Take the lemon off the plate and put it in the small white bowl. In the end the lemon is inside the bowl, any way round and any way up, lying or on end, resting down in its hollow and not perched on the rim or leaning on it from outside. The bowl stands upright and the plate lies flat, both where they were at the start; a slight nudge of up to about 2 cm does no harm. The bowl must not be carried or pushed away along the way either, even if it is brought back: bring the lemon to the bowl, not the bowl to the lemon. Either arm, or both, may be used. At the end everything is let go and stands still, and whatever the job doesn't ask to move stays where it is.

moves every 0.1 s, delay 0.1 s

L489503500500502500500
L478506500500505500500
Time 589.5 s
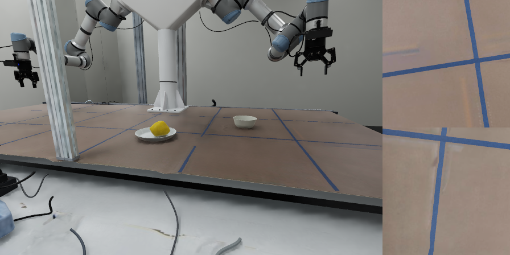C515 R233524586495600506401495514088 L631504472506600493408508538087

L459510499501509500500
L443514499501512500500
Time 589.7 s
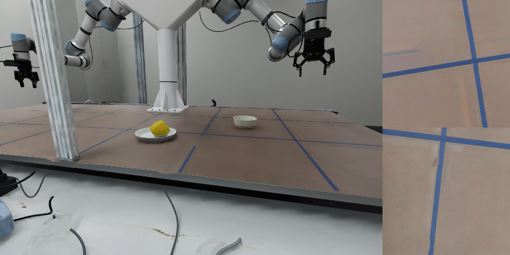C515 R233524586495600506401495514088 L629505472506600493408508539087

L424518498501516500500
L409521497501519501500
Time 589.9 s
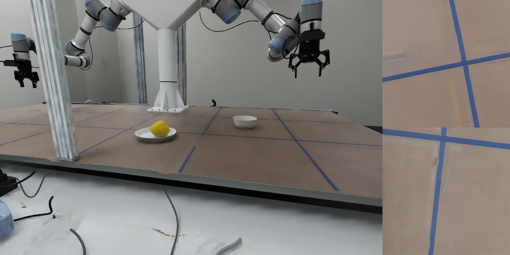C515 R233524586495600506401495514088 L623507472506600493410508543087

L398525497502522501500
L391527498502524501500
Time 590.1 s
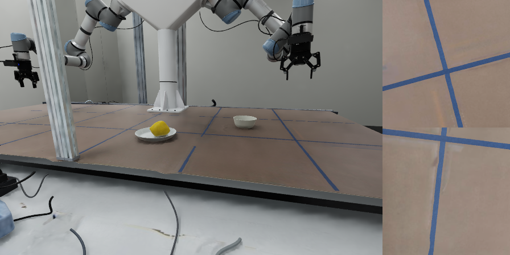C515 R233524586495600506401495514088 L613509472505600493414508550087

L386528498502525501500
L384528498502525500500
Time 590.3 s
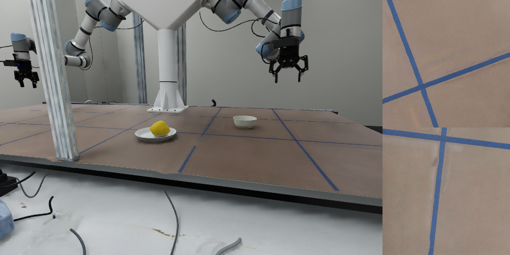C515 R233524586495600506401495514088 L604512472505600494418507556087

L383528498502525500500
L383529498502525500500
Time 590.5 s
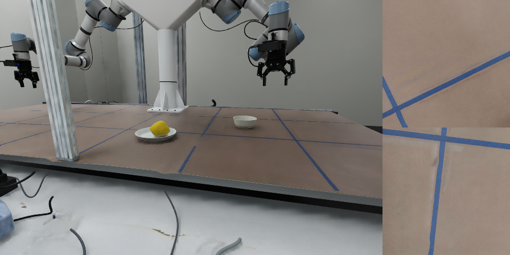C515 R233524586495600506401495514088 L587516471504600495425506566087

L382529499502525501500
L383530499502525501500
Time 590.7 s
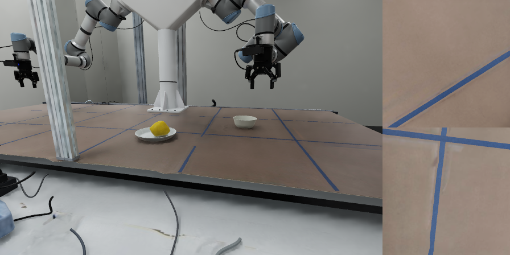C515 R233524586495600506401495514088 L573519471503600495433506574087

L383530499502525501500
L383530499502525501500
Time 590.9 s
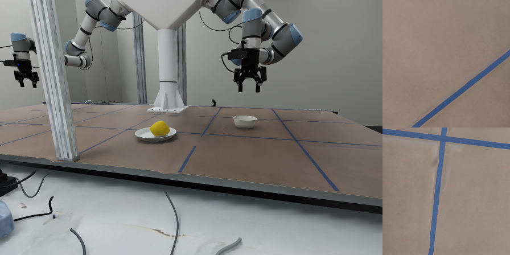C515 R233524586495600506401495514088 L562522471502600496439505579087

L383530499502525500500
L383529499502525500500
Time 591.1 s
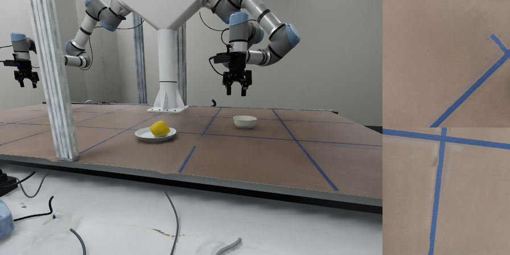C515 R233524586495600506401495514088 L545527470502600496449504586087

L383529499502525500500
L383529499502525500500
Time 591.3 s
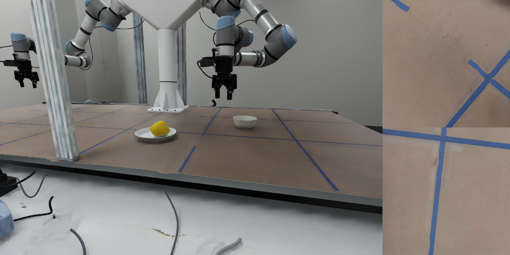C515 R233524586495600506401495514088 L531530470501600497459503591087

L386529499502525501500
L389528499502524501500
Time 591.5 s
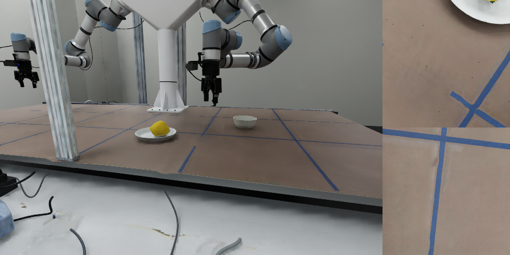C515 R233524586495600506401495514088 L517534470501600498468502595087

L399525499502522501500
L409522499502520500500
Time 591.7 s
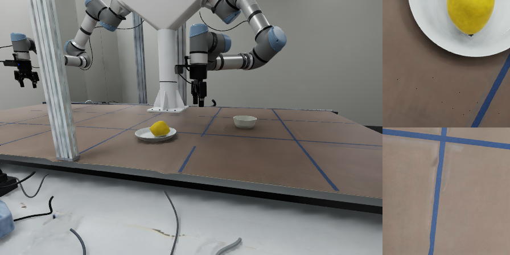C515 R233524586495600506401495514088 L504537470500600499478501598087

L425518499501516500500
L439514500501513500500
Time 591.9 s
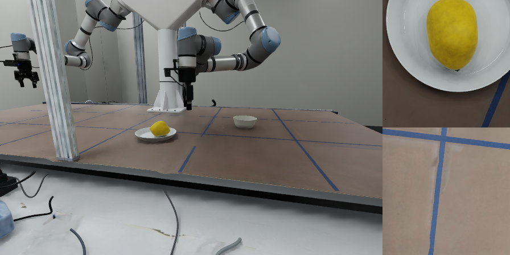C515 R233524586495600506401495514088 L495540470500600499484501599087

L458510500500509500500
L474506500500506500500
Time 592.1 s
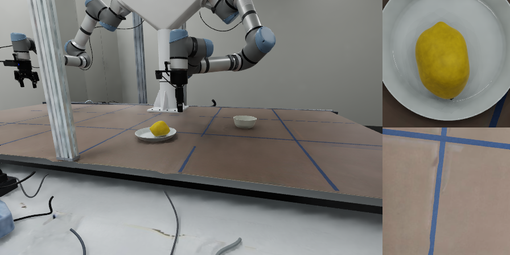C515 R233524586495600506401495514088 L485542469500600500492500600087

L485503500500503500500
L492501500
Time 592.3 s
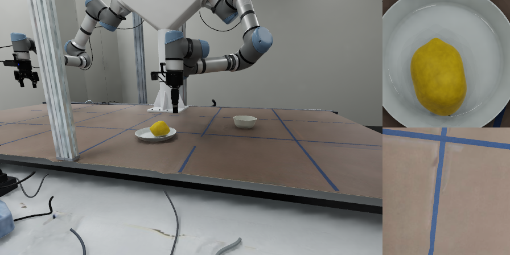C515 R233524586495600506401495514088 L482543469500600500494500600087

L495500500
L497500501
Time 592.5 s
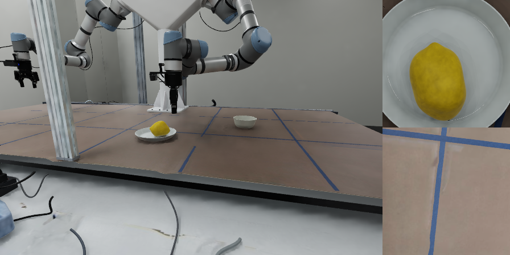C515 R233524586495600506401495514088 L481543469500600500495500600087

L498500501
hold
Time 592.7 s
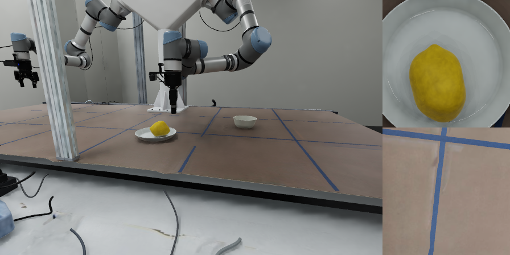C515 R233524586495600506401495514088 L480543469500600500495500600087

hold
hold
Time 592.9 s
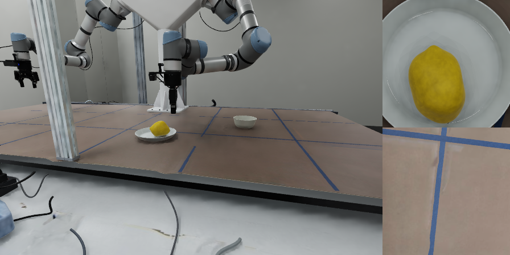C515 R233524586495600506401495514088 L480543470500600500496500600087

hold
L491500496500497500500
L481500493500494501500
L467505489500490501500
L456510485500486501500
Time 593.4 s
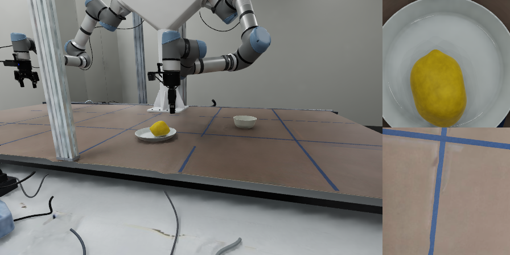C515 R233524586495600506401495514088 L478543469500600500494500600087

L456524485500484500500
L459537486500483500500
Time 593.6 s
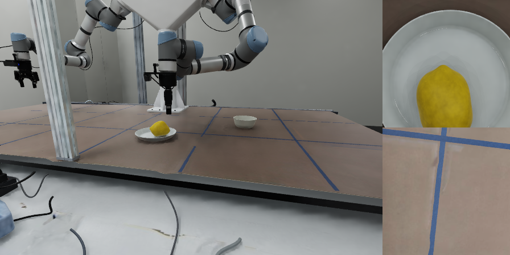C515 R233524586495600506401495514088 L473544467500600500488500599087

L471545491500487500500
L482548494500491500500
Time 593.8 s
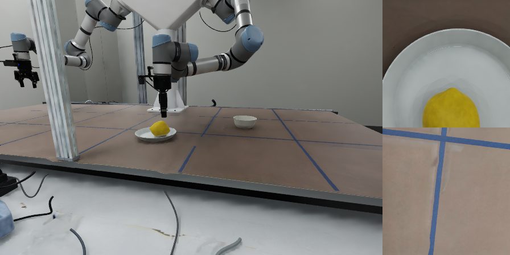C515 R233524586495600506401495514088 L468548466500600500482500598087

L490543497500495500500
L496536499
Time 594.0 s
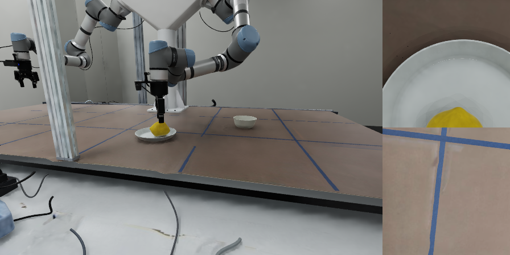C515 R233524586495600506401495514088 L465554465500600500477500597087

L498525500
L500516500
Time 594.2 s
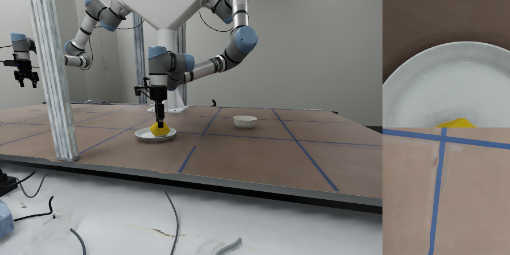C515 R233524586495600506401495514088 L465558465500600500476500597087

L500509500
L500504500
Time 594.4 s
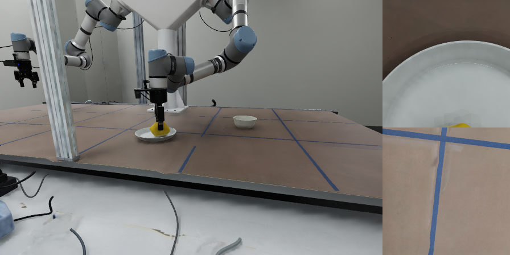C515 R233524586495600506401495514088 L465561465500600500476500597087

L500502500
hold
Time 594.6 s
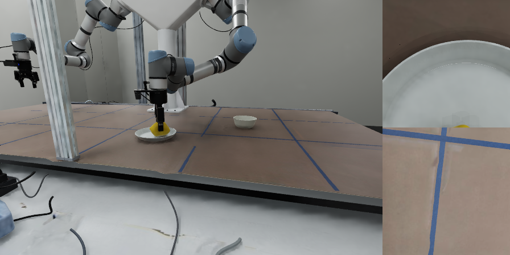C515 R233524586495600506401495514088 L465561465500600500476500597087

hold
L500500500500500500460
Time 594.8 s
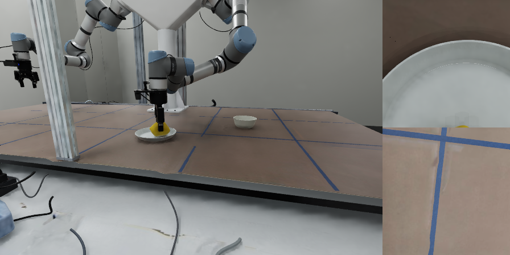C515 R233524586495600506401495514088 L465561465500600500476500597087

L500500500500500500460
L500500500500500500460
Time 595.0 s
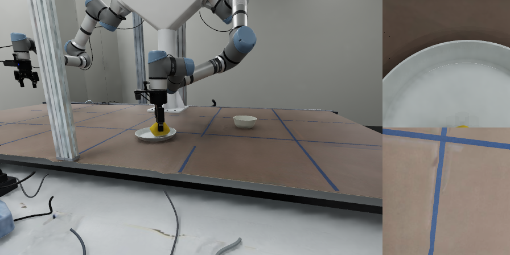C515 R233524586495600506401495514088 L465562465500600500476500597087

hold
L500500500500500500460
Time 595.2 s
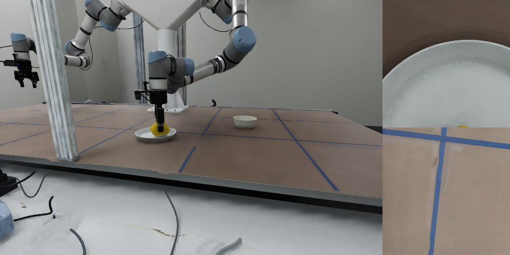C515 R233524586495600506401495514088 L465562465500600500476500597072

L500500500500500500460
L501489500500500500460
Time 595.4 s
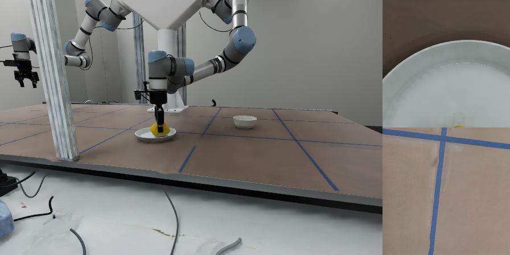C515 R233524586495600506401495514088 L465562465500600500476500597055

L501478500500500500460
L504459501500500500460
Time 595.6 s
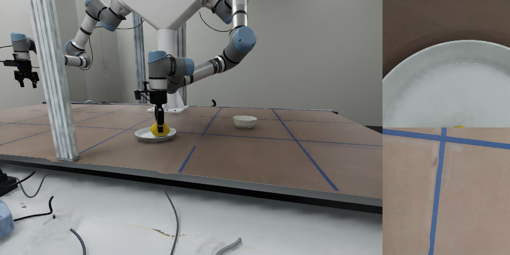C515 R233524586495600506401495514088 L465561465500600500476500597055

L509445501
L523432506
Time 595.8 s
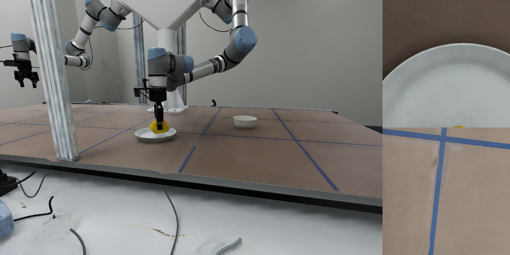C515 R233524586495600506401495514088 L464557465500600500476500597055

L536424512
L557432521
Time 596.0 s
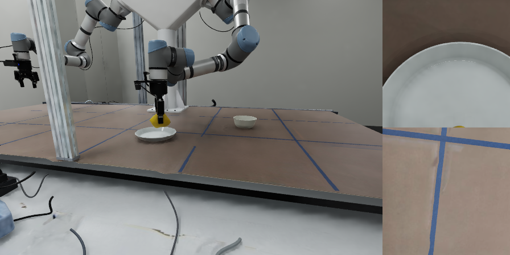C515 R233524586495600506401495514088 L466550466500600500476500597055

L575442529
L589461535
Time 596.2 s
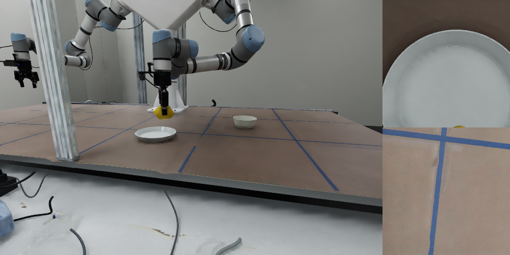C515 R233524586495600506401495514088 L471541468500600500476500597055

L598476540
L603489542
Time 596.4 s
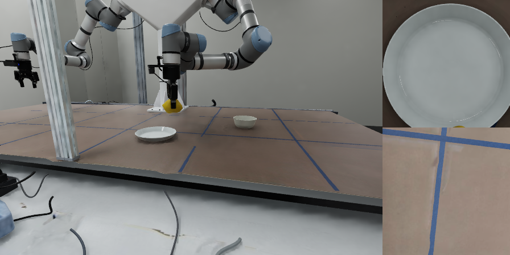C515 R233524586495600506401495514088 L481536472500600500476500597055

L605496543
L606500544
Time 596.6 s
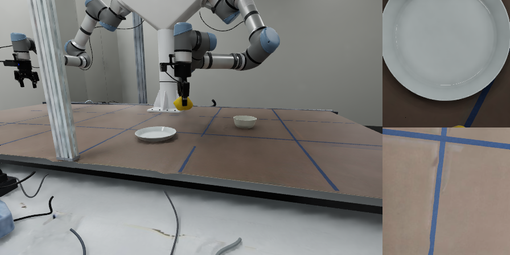C515 R233524586495600506401495514088 L490534475500600500476500597055

L606502544500499500490
L606502544
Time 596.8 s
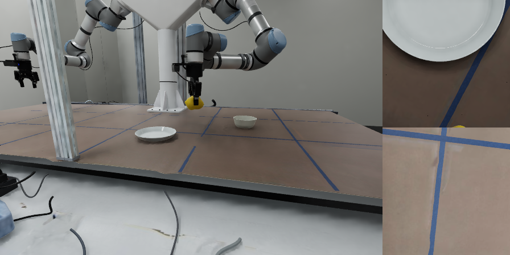C515 R233524586495600506401495514088 L506535482500600500476500597055

L606503544
L605503544
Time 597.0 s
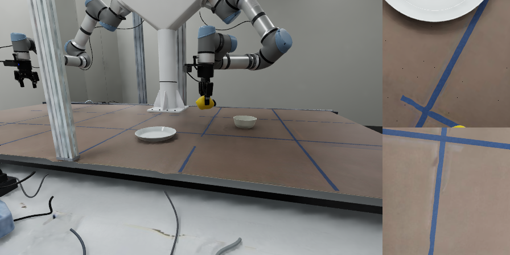C515 R233524586495600506401495514088 L516535486500600500476500597055

L605503544
L602503543
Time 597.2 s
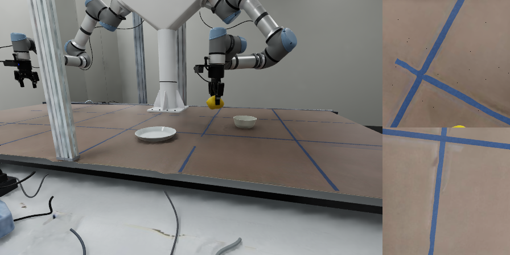C515 R233524586495600506401495514088 L529536491500600500475500597055

L599503542
L589502538
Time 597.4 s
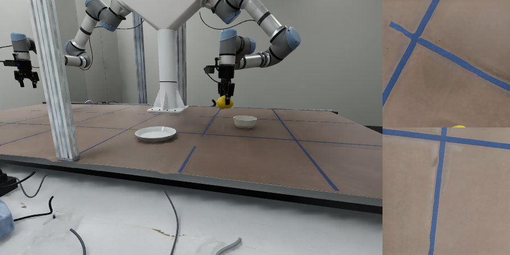C515 R233524586495600506401495514088 L544536497500600500475500597055

L580502534
L565501528
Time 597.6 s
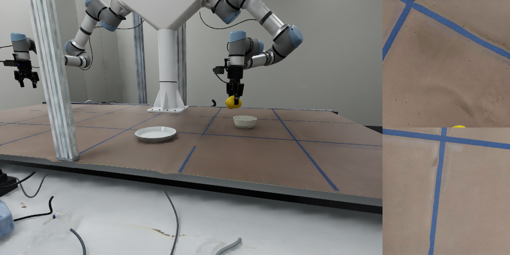C515 R233524586495600506401495514088 L555537502500600500475500597055

L553501523
L536500515
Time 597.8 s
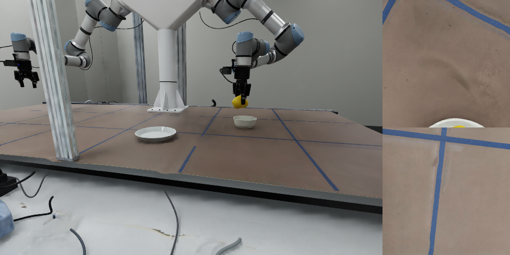C515 R233524586495600506401495514088 L562537505500600500475500597055

L523500509
L513499505
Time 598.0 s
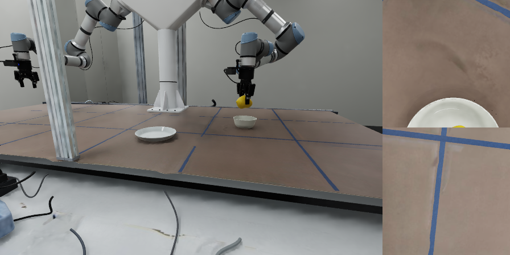C515 R233524586495600506401495514088 L569538508500600500475500597055

L507499502
L503499501
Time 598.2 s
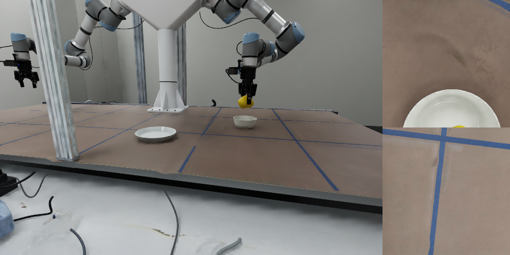C515 R233524586495600506401495514088 L570538509500600500475500597055

L502499501
hold
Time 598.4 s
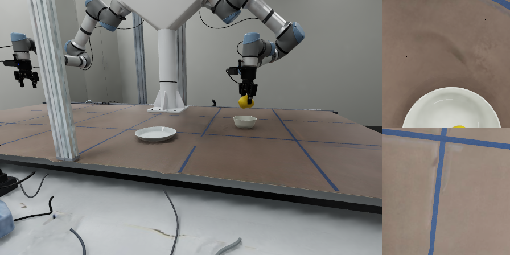C515 R233524586495600506401495514088 L571538509500600500475500597055

hold
hold
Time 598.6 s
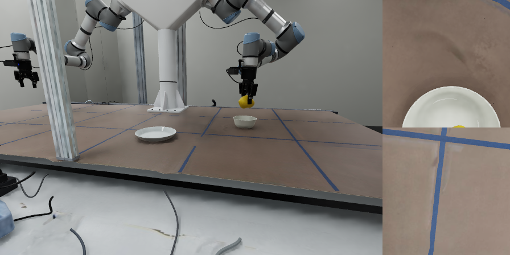C515 R233524586495600506401495514088 L571537509500600500475500597055

L499507499
L499515499
L499527498
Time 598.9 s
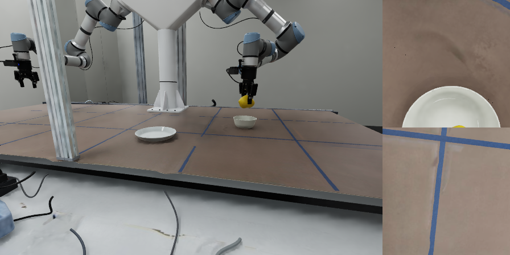C515 R233524586495600506401495514088 L571538509499600500475500597055

L499537498
L499545499
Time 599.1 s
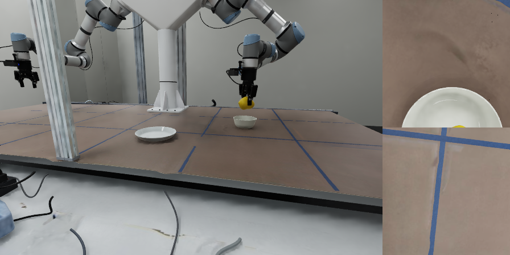C515 R233524586495600506401495514088 L571540509499600500475500597055

L500549499
L500548500501500499490
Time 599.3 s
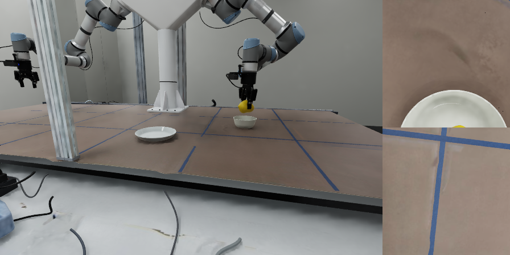C515 R233524586495600506401495514088 L571545508499600500475500597055

L500545500
L500537500
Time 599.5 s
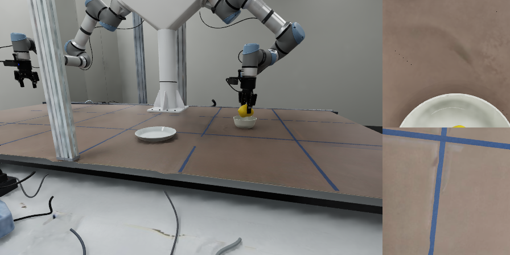C515 R233524586495600506401495514088 L571551508500600500475500597055

L500531501
L500521501
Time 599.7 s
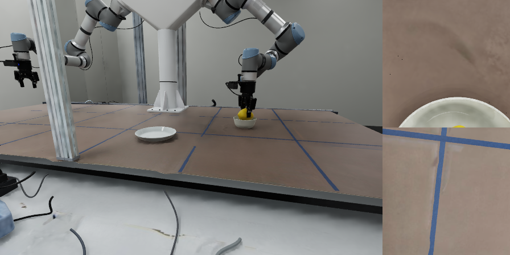C515 R233524586495600506401495514088 L571555508500600500475500597055

L499514501
L499508500
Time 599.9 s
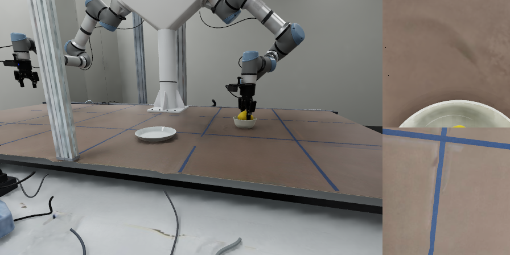C515 R233524586495600506401495514088 L571558508500600500475500597055

L499505500
L499503500
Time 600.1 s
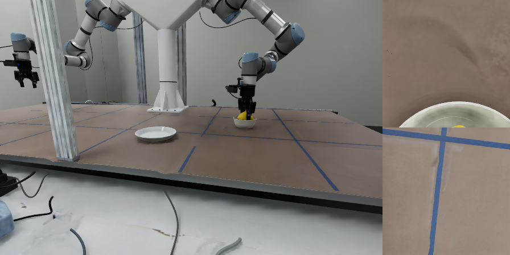C515 R233524586495600506401495514088 L571559509500600501475500597055

L500503500
L500502500
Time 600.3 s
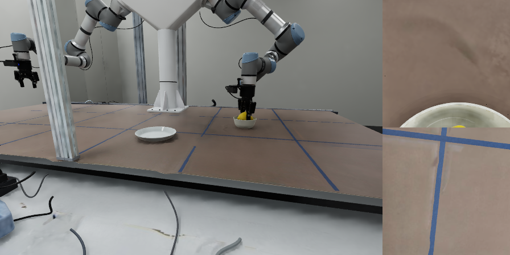C515 R233524586495600506401495514088 L571559508500600501475499597055

L500501500500500500514
L500501500500500500514
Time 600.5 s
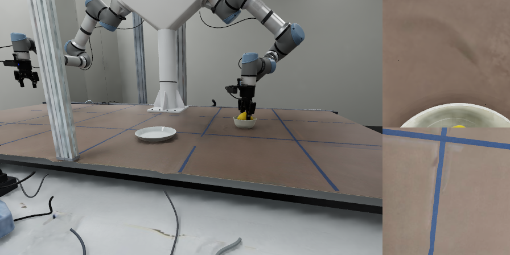C515 R233524586495600506401495514088 L571560508500600501475499597055

L500500500500500500514
L500499500500500500514
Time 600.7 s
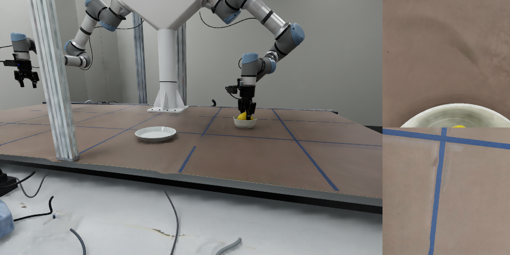C515 R233524586495600506401495514088 L571560508500600501475499597055

L500489500500500500514
L500479500
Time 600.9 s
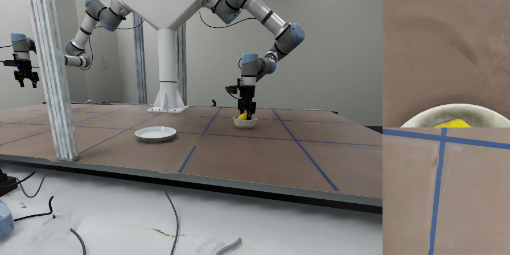C515 R233524586495600506401495514088 L571560509500600501475499597068

L500461500
L501448500
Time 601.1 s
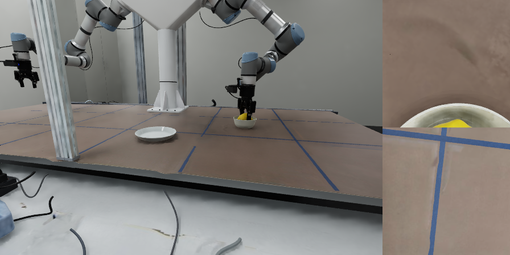C515 R233524586495600506401495514088 L571558508500600501475499597069

L501439500500500500519
L500435500500500500519
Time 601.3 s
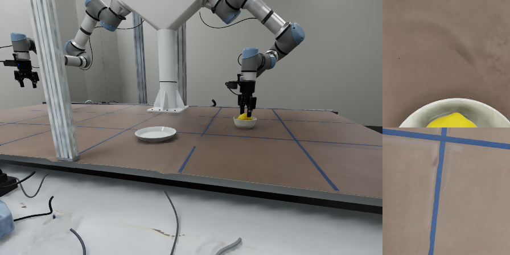C515 R233524586495600506401495514088 L571554508500600501475499597069

L500440501500500500519
L500447501500500500519
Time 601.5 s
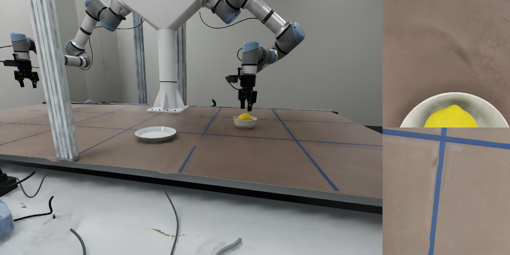C515 R233524586495600506401495514088 L571547508500600501475499597069

L500462501500500500512
L501475501
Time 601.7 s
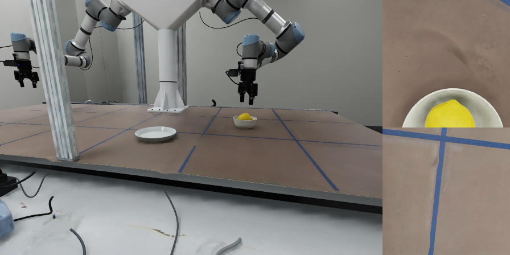C515 R233524586495600506401495514088 L571538508500600501475500597087

L501486500
L501492500
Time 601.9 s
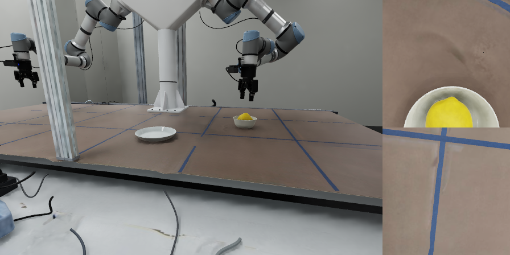C515 R233524586495600506401495514088 L571535508501600501475500597087

L501496500
L500497500
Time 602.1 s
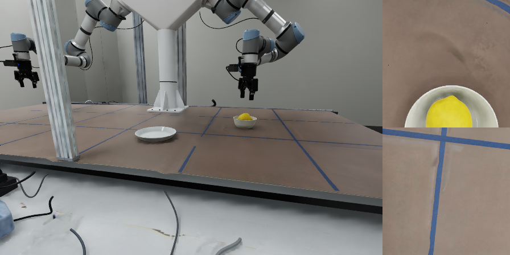C515 R233524586495600506401495514088 L571534508501600501475500597087

hold
hold
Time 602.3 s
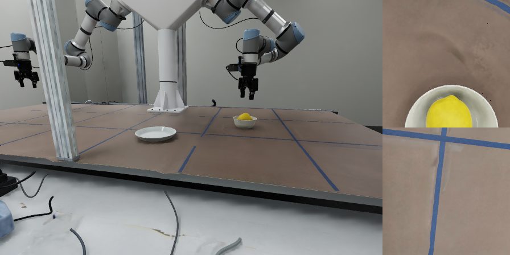C515 R233524586495600506401495514088 L571534508501600501475500597087

hold
hold
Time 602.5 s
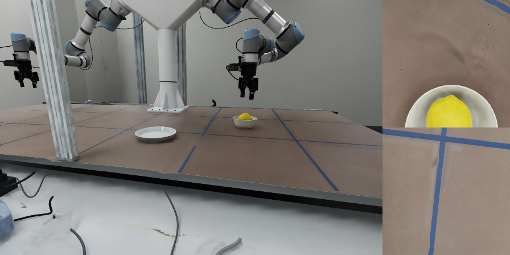C515 R233524586495600506401495514088 L571533508500600501475499597087

hold
hold
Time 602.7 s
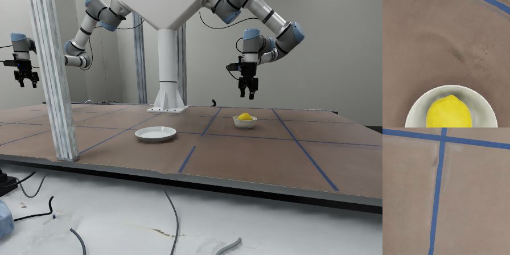C515 R233524586495600506401495514088 L571533508500600501475499597087

hold
hold
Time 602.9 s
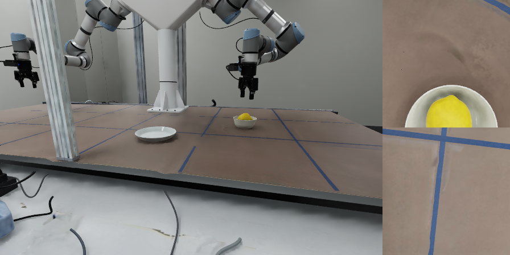C515 R233524586495600506401495514088 L571533508500600501475499597087

hold
hold
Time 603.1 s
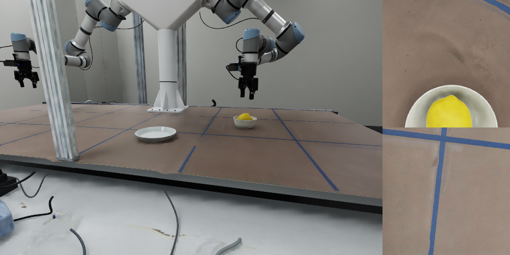C515 R233524586495600506401495514088 L571533508500600501475499597087

hold
hold
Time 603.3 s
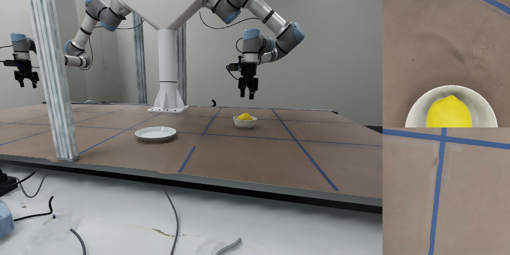C515 R233524586495600506401495514088 L571533508500600501475500597087

hold
hold
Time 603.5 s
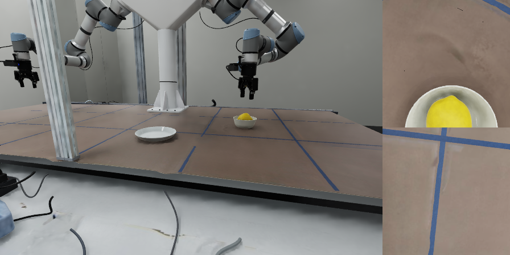C515 R233524586495600506401495514088 L571533508500600501475500597087

done
